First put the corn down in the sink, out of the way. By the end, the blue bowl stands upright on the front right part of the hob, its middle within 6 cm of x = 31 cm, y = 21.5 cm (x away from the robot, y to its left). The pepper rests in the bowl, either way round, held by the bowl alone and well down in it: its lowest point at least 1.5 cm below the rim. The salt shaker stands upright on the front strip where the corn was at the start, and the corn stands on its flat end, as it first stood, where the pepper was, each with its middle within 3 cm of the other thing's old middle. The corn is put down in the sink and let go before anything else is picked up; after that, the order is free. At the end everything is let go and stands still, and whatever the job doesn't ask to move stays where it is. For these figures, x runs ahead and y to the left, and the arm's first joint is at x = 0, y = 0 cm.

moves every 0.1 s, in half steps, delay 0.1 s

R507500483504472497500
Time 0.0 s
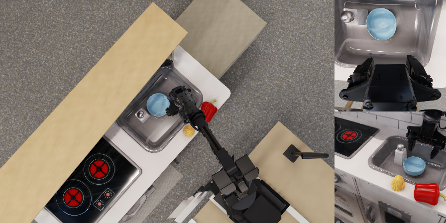C586 R499855283490599496435491425053

R514504466506444497500
R520504454507430495500
R519502449507424495500
R517502448506420494500
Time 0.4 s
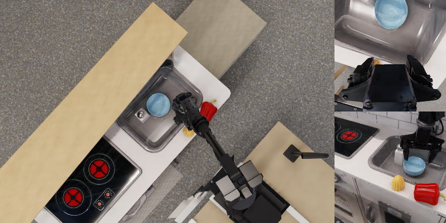C586 R503857279494600496462494408053

R517504448507418492500
R517508448506430497500
R517514448506440497500
R511522463502470496500
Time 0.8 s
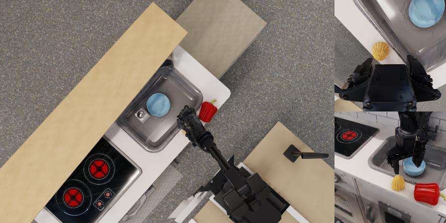C586 R509858268500600499521499402053

R501528478497494496500
R498520487
R496508491
R497508494
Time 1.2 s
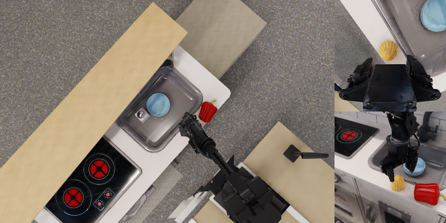C586 R510861265500600500529500404053

R498506495
R497506494
R497504496
hold
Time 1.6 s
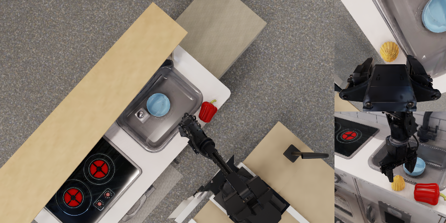C586 R510861264501600500530500404053

hold
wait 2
R498512499
R500524500
R500536496497498501500
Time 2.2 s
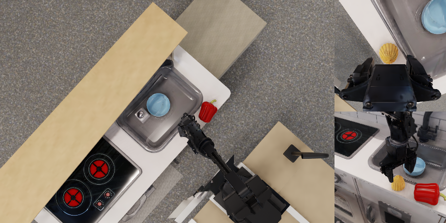C586 R509862264500600501530501405053

R498542495
R499538493
R501532494
R500522496
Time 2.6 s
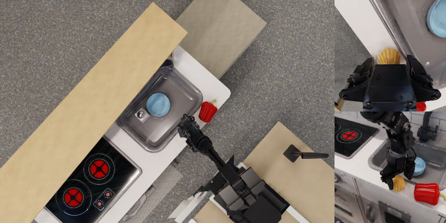C586 R509869264500600500530500405053

R499516497
R499510497497500501470
R499504497497500501470
R499500497499500502483
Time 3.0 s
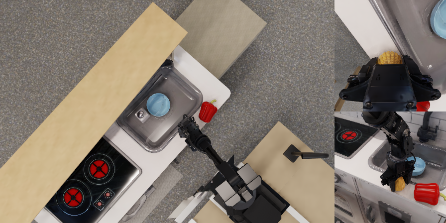C586 R509873264501600500531500405038

R498500499499500502490
R498500499499502502490
R498500499499502502490
R495480502
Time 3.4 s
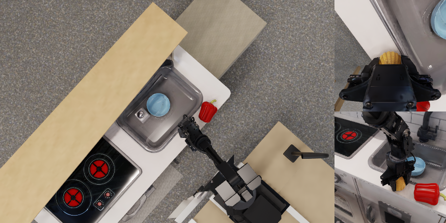C586 R509873264501600500531500405034

R493458505503500504490
R501454507502502501490
R505452512504506500490
R502468513504504500490
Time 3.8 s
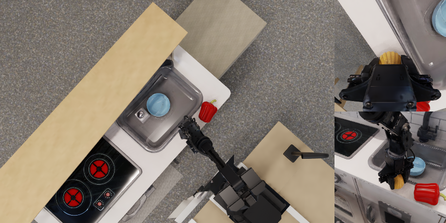C586 R510869262502600498531498405034

R501484510
R503492506
R503492506
R503492506
R502492508
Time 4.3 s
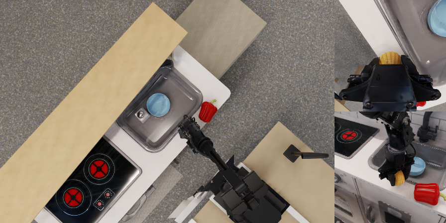C586 R509866263501600499531499405034

R503494506
R503496504
hold
hold
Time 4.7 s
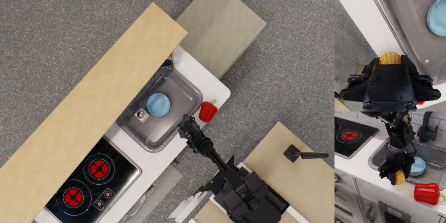C586 R509866263501600499531499405034

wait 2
R496506516498500499490
R494512528496498498490
R487516557
R484524575
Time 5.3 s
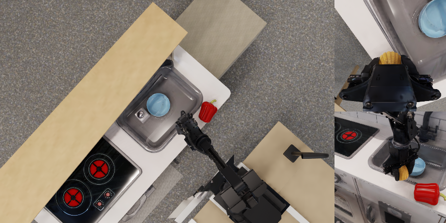C586 R507865266500600501532501405034

R483530589
R484538592
R487556573
R493570555500502500490
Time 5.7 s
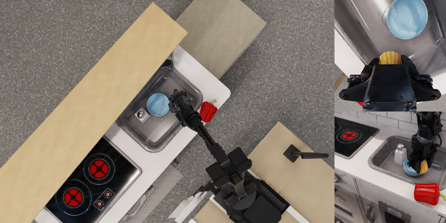C586 R501870285500600501532500405034

R500572530
R501570510496502503490
R508562498
R509554496496504500490
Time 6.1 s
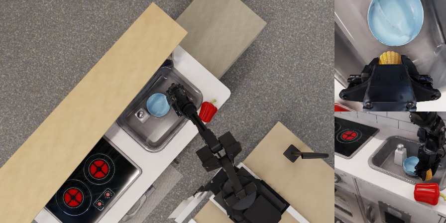C586 R500882289501600500533499406034

R510542494496504500490
R506530497
R505516498499504502520
R505512496497504501520
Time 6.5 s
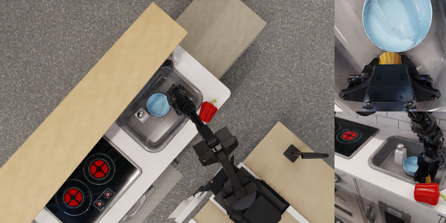C586 R501887289501600499533499406037

R504510500499504502513
R505508498
R505508498
R504508500
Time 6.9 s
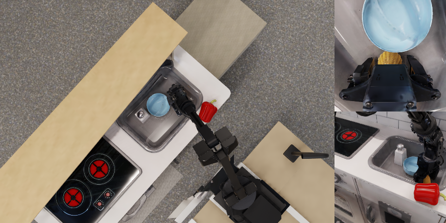C586 R501888289501600499533499405053

R504506500
R503504499
hold
hold
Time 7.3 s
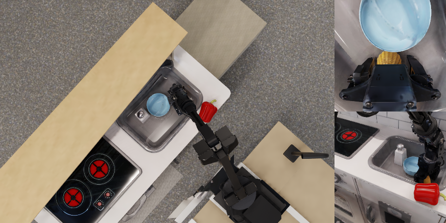C586 R501888290500600499531499405053

hold
R500482500
R500464500
R487444491501492498476
R477432480501482498476
R463446464503456499487
R452466451501434498500
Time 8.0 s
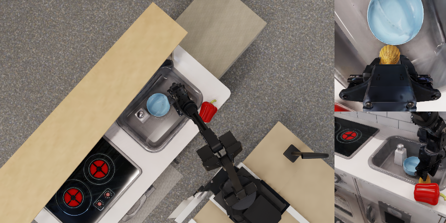C586 R500880289500600500536500407030

R447488443501440498500
R448496449503452499500
R468512462499474497500
R485524478499492497500
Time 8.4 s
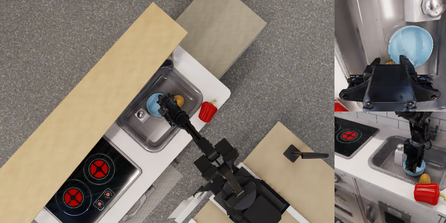C586 R493878282500600499564499423029

R492516486
R495508488499494497500
R495502488499494497500
R494500490499494497500
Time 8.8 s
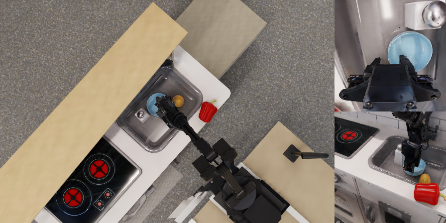C586 R492879281500600500566500425029

R494502490
R492502489501494498500
R496502491
R498500495
hold
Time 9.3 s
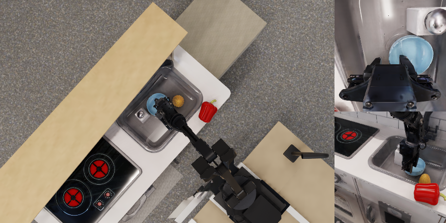C586 R491879279500600500568500426029

hold
hold
R498512499
R498522499
R501528498
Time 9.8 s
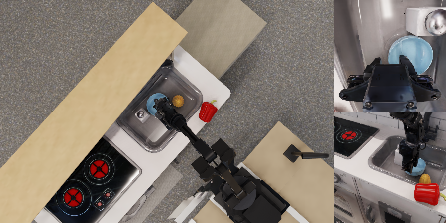C586 R491880279500600500568500427029

R501530498
R500524496
R498518495497502501500
R499508497497502501471
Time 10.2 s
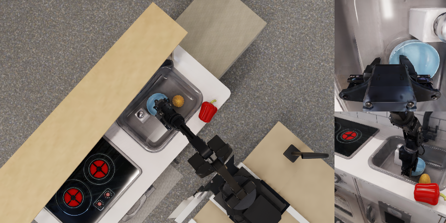C586 R491885279500600500568500427029

R501504498498502499471
R498500499499502502486
hold
hold
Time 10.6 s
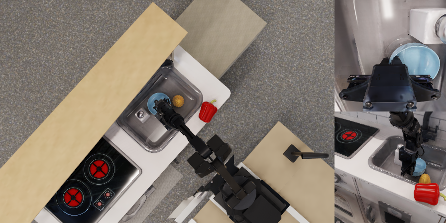C586 R491886279501600500568500427005

hold
R498482499
R498460499
R501432510502502501497
R505408521506502501497
R501418519505502503497
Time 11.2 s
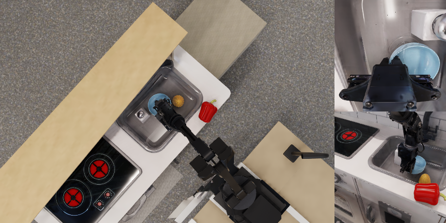C586 R492880278502600497568497427005

R501436514
R500462512
R501480510
R502488508
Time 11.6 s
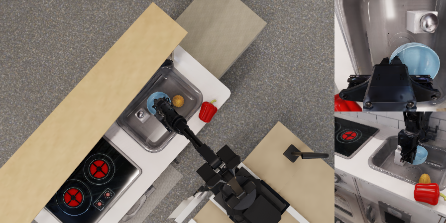C586 R491871278502600498568498427005

R502490508
R502488508
R501488510
R502492508
R503496506
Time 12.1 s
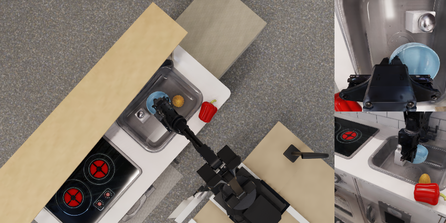C586 R491870278501600499568498427005

R503498504
R504498502
R504498502
hold
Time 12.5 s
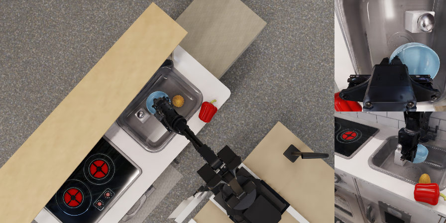C586 R491870278501600499568498427005

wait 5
R502484501
R502468501
R490440492502498501497
R482418483504496502497
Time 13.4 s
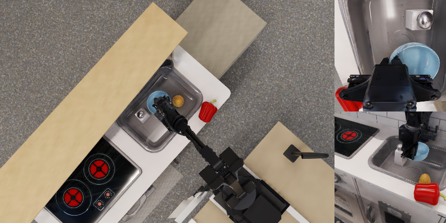C586 R491867278502600498568497426005

R463440439502494501497
R446472395500490500497
R431498371500482500497
R425512366500480500497
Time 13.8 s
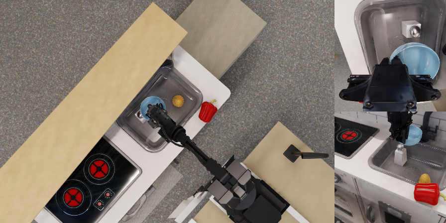C586 R485854269500600501566500425005

R425520370500480500497
R426522373502482501497
R433526377500482500497
R441524383499480502497
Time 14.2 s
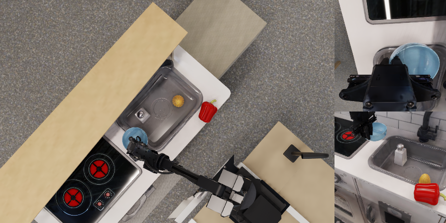C586 R473855246500600501571500429005

R449528397498484499497
R451526407499486502497
R461532422499488502497
R469540431500492500497
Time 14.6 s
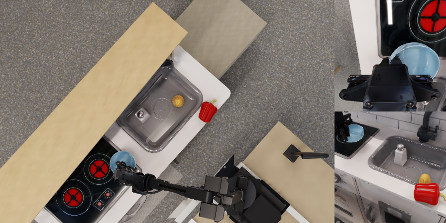C586 R465859231501600500575500433005

R486546454499494497497
R502552471499492497497
R505544482
R504532484
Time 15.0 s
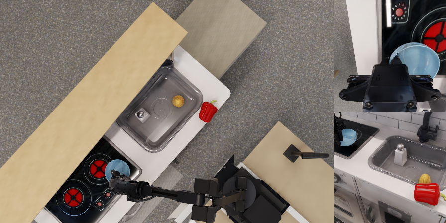C586 R460866225499600500576501435005

R503522486499496497521
R504514484499496497521
R502510483499496497514
R502512483
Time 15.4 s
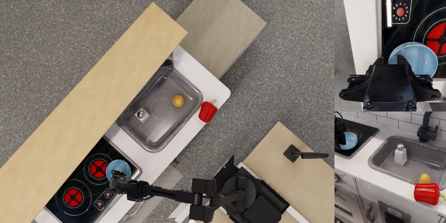C586 R460868225500600500576500435023

R502512483
R502510483
R502508488
R501504494
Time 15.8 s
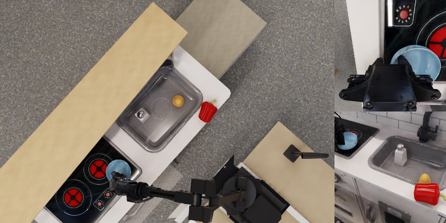C586 R460869223501600500577500436024

R502504496
hold
hold
hold
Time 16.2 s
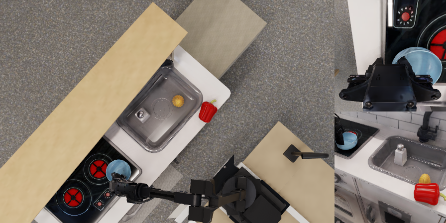C586 R460869223501600500577500436024

hold
R496472500501500503500
R493446501500500504500
R520432522499500502530
R548426545500500500530
R574442568500496504517
R602468585498494504500
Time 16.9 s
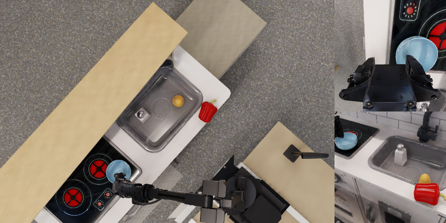C586 R466859225501600500581499441052

R614482596498498504500
R611486597499498506500
R614492596498498504500
R614492596500498504500
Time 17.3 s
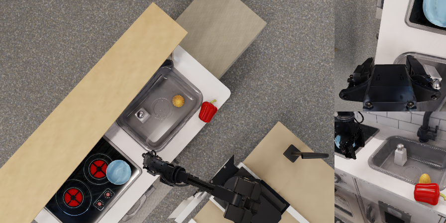C586 R488857241502600500587498451053

R610494590501500503500
R605494583501502503500
R590502570499506502500
R576508557499510502500
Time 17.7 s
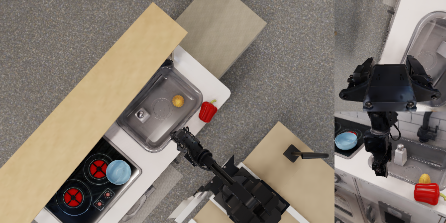C586 R506857256502600499591497460053

R551514537499510502500
R532516520499510502500
R516510509499506502500
R509504505497506501500
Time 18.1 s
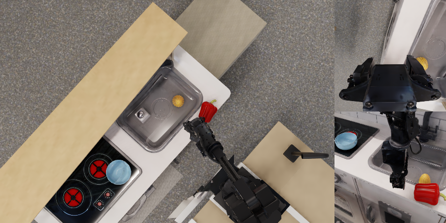C586 R516859263501600500591499458053

R505500503497506501500
R505500503499506502500
R507498504
R506498506
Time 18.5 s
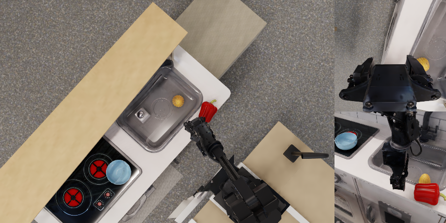C586 R516859263501600500590499457053

R505500503
R502500501
hold
hold
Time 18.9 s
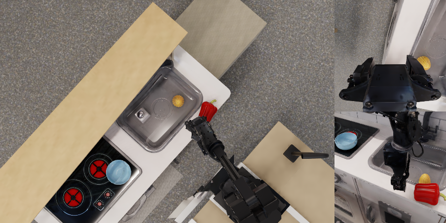C586 R517859264501600500590499456053

R505502516
R507504533504500502500
R515516547
R522522555
R522528551
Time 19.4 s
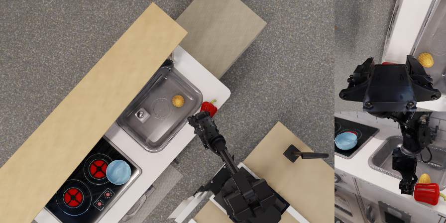C586 R520862269501600499590499457053

R520534543
R513536523
R509538505496502498500
R505528498
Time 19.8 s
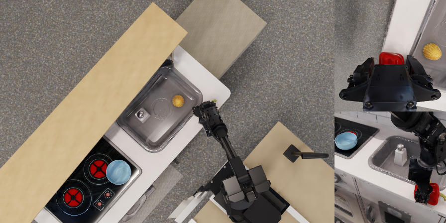C586 R523868276501600500590499456053

R503520499
R501508503502502501474
R499504502500500500474
R500502500500500500481
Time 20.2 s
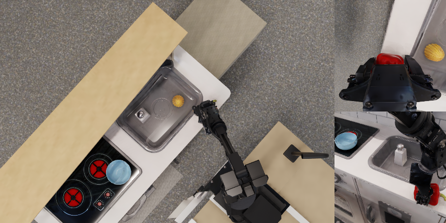C586 R523871276501600500590499455046

R500502500500500500481
R500502500500500500482
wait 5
R498476504
R495450509504502502490
R466438486503500499490
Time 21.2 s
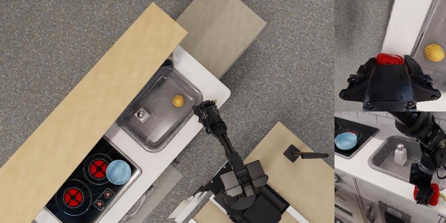C586 R523870276501600498590498455046

R438430468505496498490
R406446446506490501490
R380462428504486500490
R373478415501486498490
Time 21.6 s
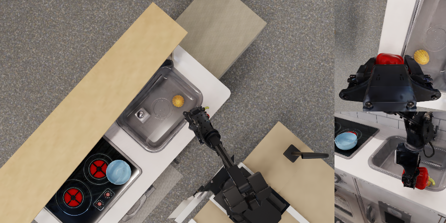C586 R513862269501600498587498450046

R374488410501486498490
R375490411501486498490
R378488410501486498490
R379490409502486496490
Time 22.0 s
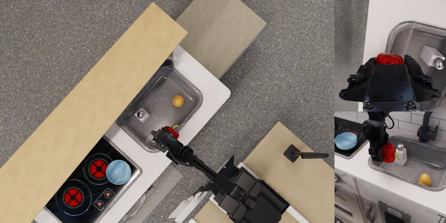C586 R489859254500600499587500450045

R378490406502488496490
R387492411503488499490
R397494417503488499490
R419496428504488497490
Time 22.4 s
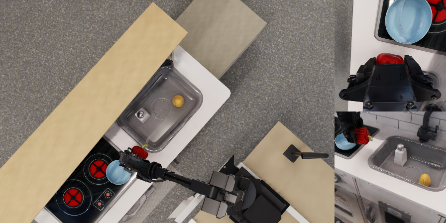C586 R468858241500600499587500451045

R432500440504490497490
R455506457503492499490
R471512473504494502490
R486506483
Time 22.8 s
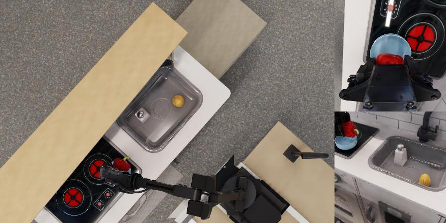C586 R455859231501600499588499453045

R492496486504494502490
R492492486504494502490
R492490489
R492490489503494504490
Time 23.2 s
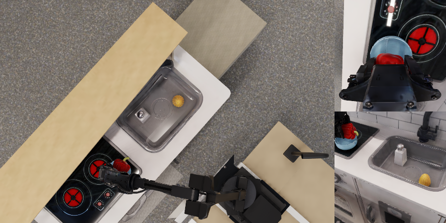C586 R454860231502600499588498453045

R492492489
R494494490
R497494494
hold
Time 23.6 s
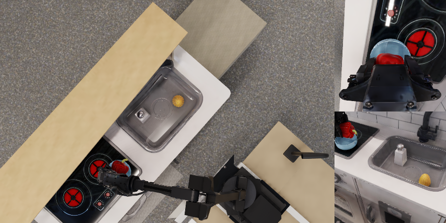C586 R453860229501600500589499455045

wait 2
R505514498499500497490
R509528500
R507532499
R506532497
R508528498
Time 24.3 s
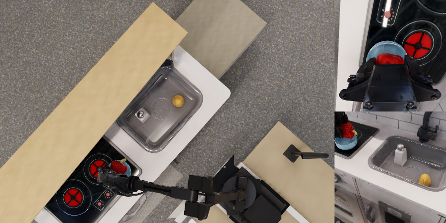C586 R452861229498600500590502455045

R508522498
R506514497500500496514
R507510499500500496509
R507508499500500496507
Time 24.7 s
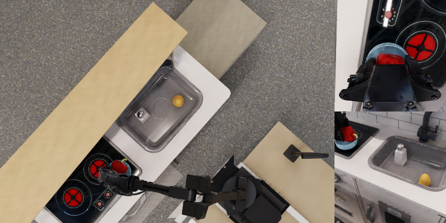C586 R452864229499600500589501455047

R505508498
R507508499
R505506498
R505506498
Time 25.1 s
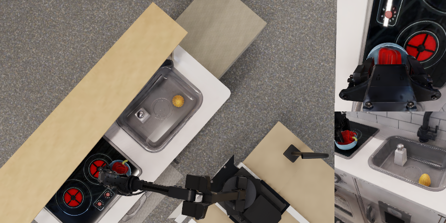C586 R453865229500600501589501455053

R504504500
R503502499
hold
R498478499499500502500
R494452499500500504500
R498428512
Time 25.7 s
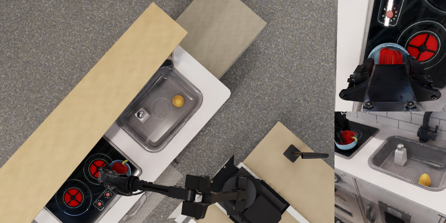C586 R453865229500600500589500455053

R502414526
R516432566500508504500
R537464603501516503500
R546498628497528501500
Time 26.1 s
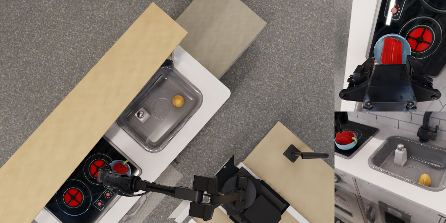C586 R455854230502600500591498458053

R546514637496534503500
R543518633498534504500
R539514633499532506500
R538522621500528504500
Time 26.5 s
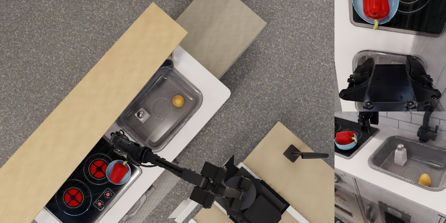C586 R463855256502600500581499442053

R539530608498526504500
R527530583500518504500
R521534566500510504500
R517534539499506502500
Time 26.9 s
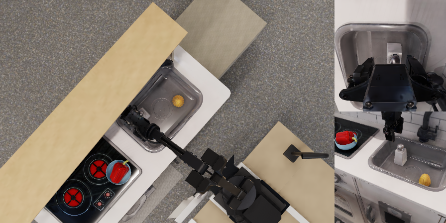C586 R470862272502600499575498434053

R515530519497506501500
R509514512
R506502515500506504500
R504498514500506504500
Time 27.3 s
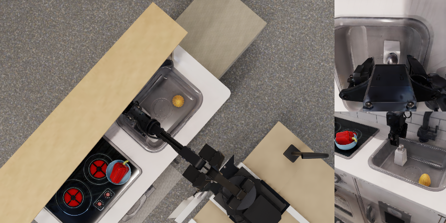C586 R470866275502600500575498433053

R507498513
R505498512
R505498512
R506498510
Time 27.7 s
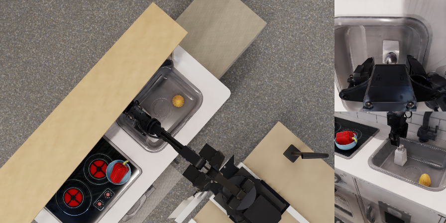C586 R470866276501600499574499432053

R503498506
R499498502
hold
hold
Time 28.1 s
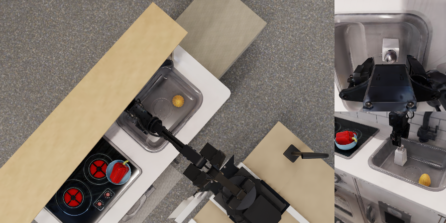C586 R471866276501600499573499432053

R499512502
R499524502
R500536500
R504546497
R505542496
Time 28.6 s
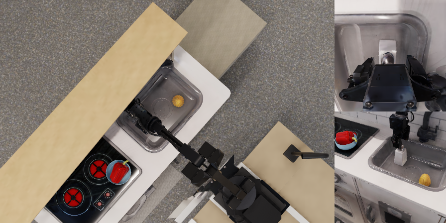C586 R470870277499600500573501432053

R505536496
R504526497
R504520497
R501512498499500497460
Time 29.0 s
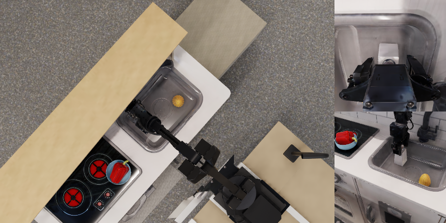C586 R470876277500600500573500432053

R502506496499500497460
R501504498500500500474
R501502498500500500481
R501502498499500497481
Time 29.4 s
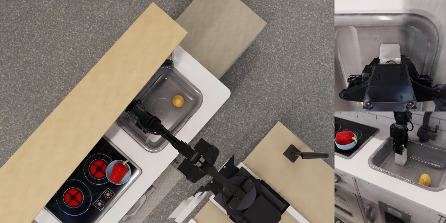C586 R470877277500600500573500432033

R502504496499500497481
R498478499502500501490
R495452504
R495428504
R495410502
R496416507505498503490
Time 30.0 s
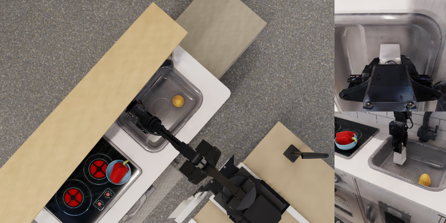C586 R472872276503600497573495432033

R497432510508498502490
R501460507
R499478506
R500486504
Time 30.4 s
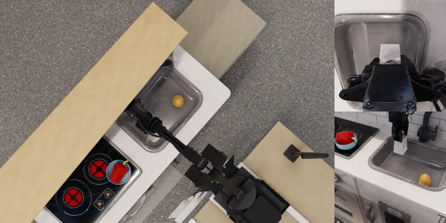C586 R471863276501600498573498432033

R500486504
R500486504
R500486504
R498490504
R499494502
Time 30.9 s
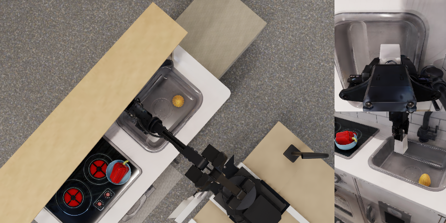C586 R471861277502600499573498432033

hold
hold
hold
R519496494
R534494487
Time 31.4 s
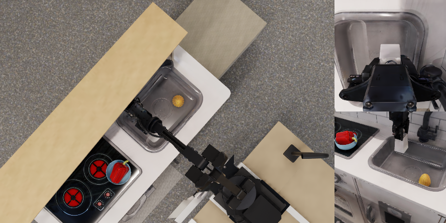C586 R471860277501600500574499432033

R563486477
R588486473
R601480469499498502490
R604478468
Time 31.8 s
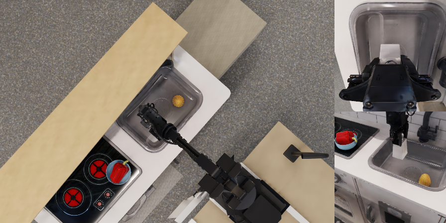C586 R484857272502600499574498433033

R595484468
R584488468500504504490
R572502473500504504490
R562514479
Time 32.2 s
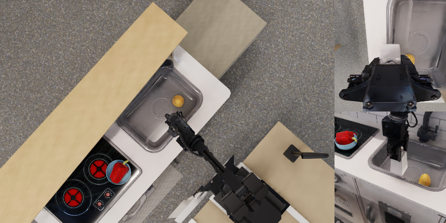C586 R501854266502600499575498434033

R537534486
R515546493497504501490
R503540495
R502532496
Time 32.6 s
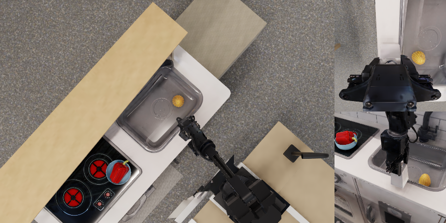C586 R509857264500600502574501433033

R502522496496500500522
R503514495496502500522
R500510496497502501516
R500510496
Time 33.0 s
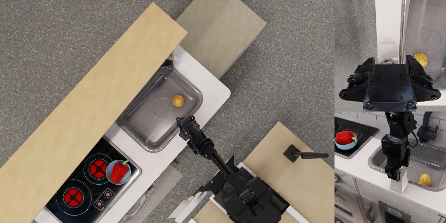C586 R509860264501600501575500434052

R500510496
R500510496
R500506496
R502504496
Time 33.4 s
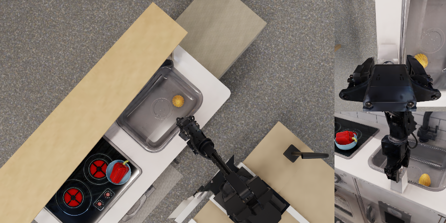C586 R509861264501600500575499433053

hold
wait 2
R498476504501500503500
R494452506
R497424514504500500500
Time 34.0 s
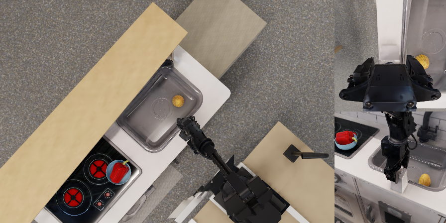C586 R510860263502600498574497433053

R495404527509498500500
R479442571504498500500
R468486612
R469538620
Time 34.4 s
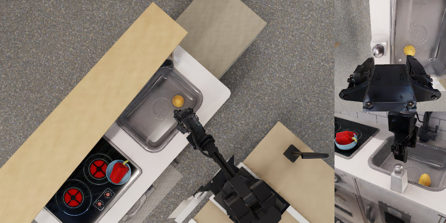C586 R507847269499600501575501434053

R471570607500502496500
R483596561497502496500
R494612519496502498500
R503596499
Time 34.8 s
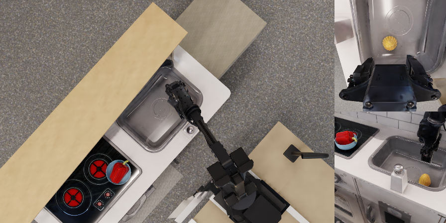C586 R500859289500600500574500432053

R506578494
R497552494498498499500
R490536490498494499500
R490516492
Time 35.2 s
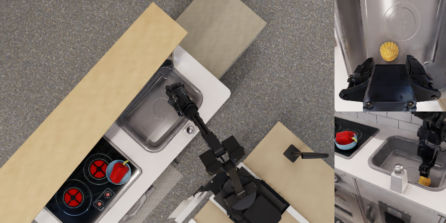C586 R500876290500600500574500432053

R494504494
R493500496
R492500493
R492498493
R495500497
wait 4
R498518499
R498536499
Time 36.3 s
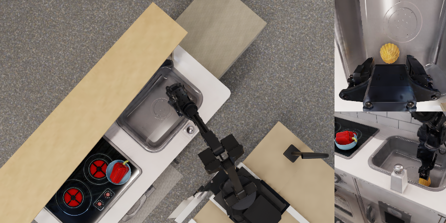C586 R500877290500600500574500433053

R500548496
R501550494
R502540496
R502530496
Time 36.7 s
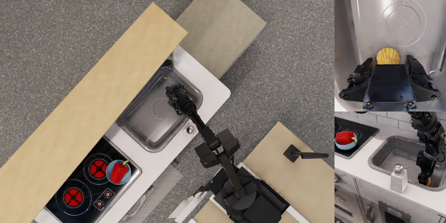C586 R500885290500600500574500432053

R500516496498500499471
R499506497500500500471
R499502497500498500483
R499502497500500500490
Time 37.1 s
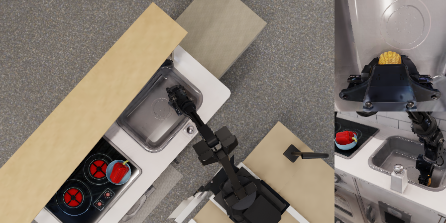C586 R501888290500600500574500432034

R499500497500500500490
R499502497498498499490
R499480497
R498460499
R503436506501502498490
R507410520507504499490
R507420517506504501490
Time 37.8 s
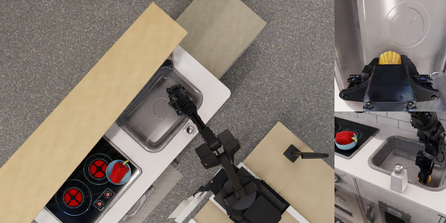C586 R501882289501600497574498433034

R508438511
R505464512
R503480511
R504488509
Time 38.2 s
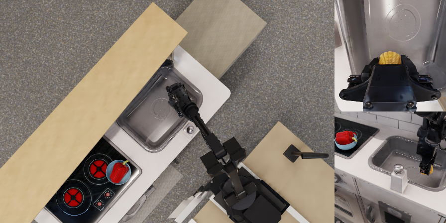C586 R501873289500600498574498433034

R507490508
R507490508
R505490507
R503492506
R503496504
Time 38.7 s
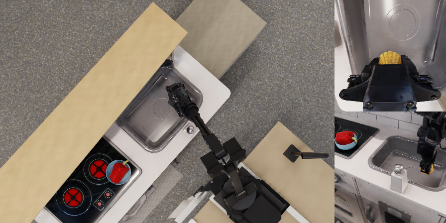C586 R501872289501600498574499433034

R503498504
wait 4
R519496490499498497490
R534492480497496496490
R554480477500498500490
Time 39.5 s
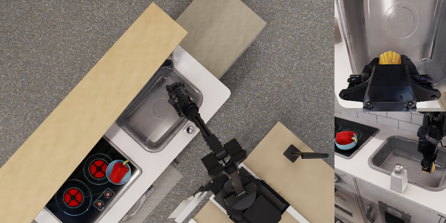C586 R501870289501600500574500433034

R577480472500500500490
R582478472
R582480472
R568500476
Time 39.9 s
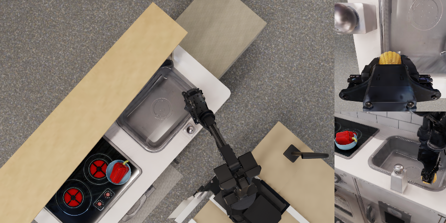C586 R515866283502600499575498434034

R559514480
R534534484499504502490
R512546491496506503490
R501540494
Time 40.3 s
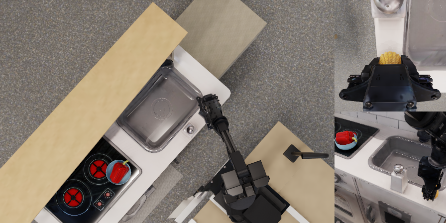C586 R524867281501600500574499433034

R502532492
R501520494497500501521
R501512494499500502521
R501510494499502502513
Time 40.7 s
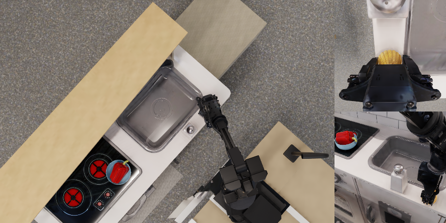C586 R524871281501600500574499433046

R501510494
R501508494
R500508496
R500506496
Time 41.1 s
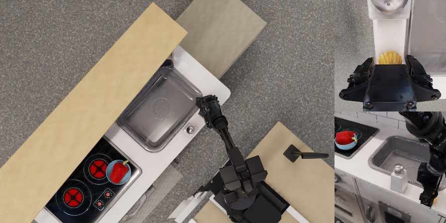C586 R524872280501600501574500433053

R502504496
hold
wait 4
R497476505
R497450510502498501500
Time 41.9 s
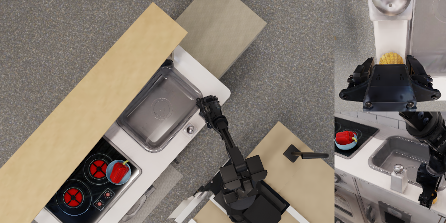C586 R525872280501600499574499433053

R500416509
R503388515507498499500
R528402540507498499500
R551426560
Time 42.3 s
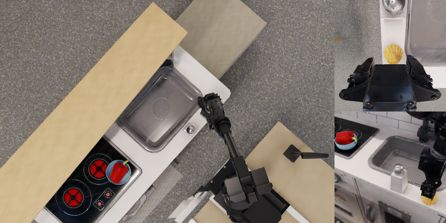C586 R525859280501600497575497434053

R552454556
R541476541
R522490519
R510494508
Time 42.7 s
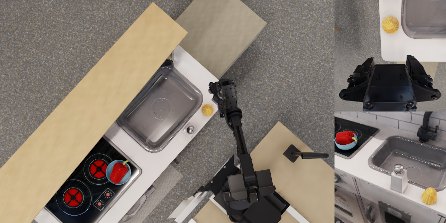C586 R533850290500600500574500433053

R504494502
R504494502
R504496502
R502494501
R501496503
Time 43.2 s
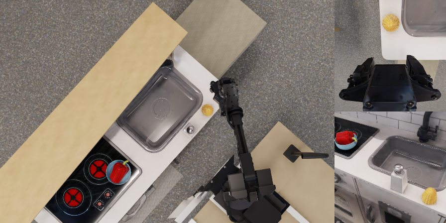C586 R534850290500600500574500433053

hold
hold
hold
hold
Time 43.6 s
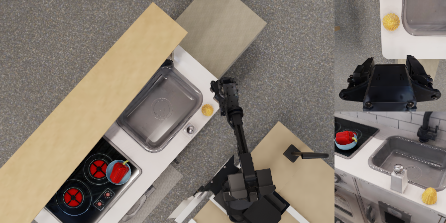C586 R534850290501600500574500433053

hold
hold
hold
hold
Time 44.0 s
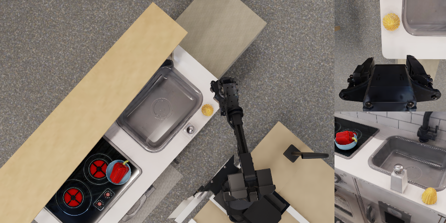C586 R534850290501600500574499433053

hold
hold
hold
hold
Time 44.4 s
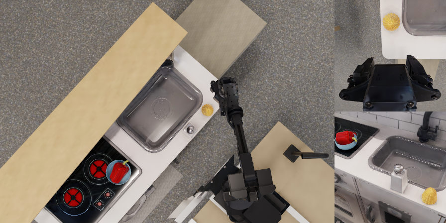C586 R534850290501600500574499433053

hold
hold
hold
hold
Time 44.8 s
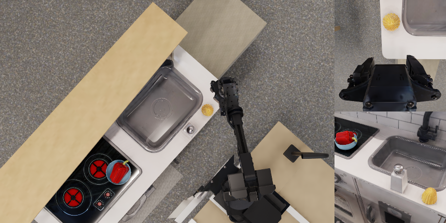C586 R534850290501600500574499433053

done
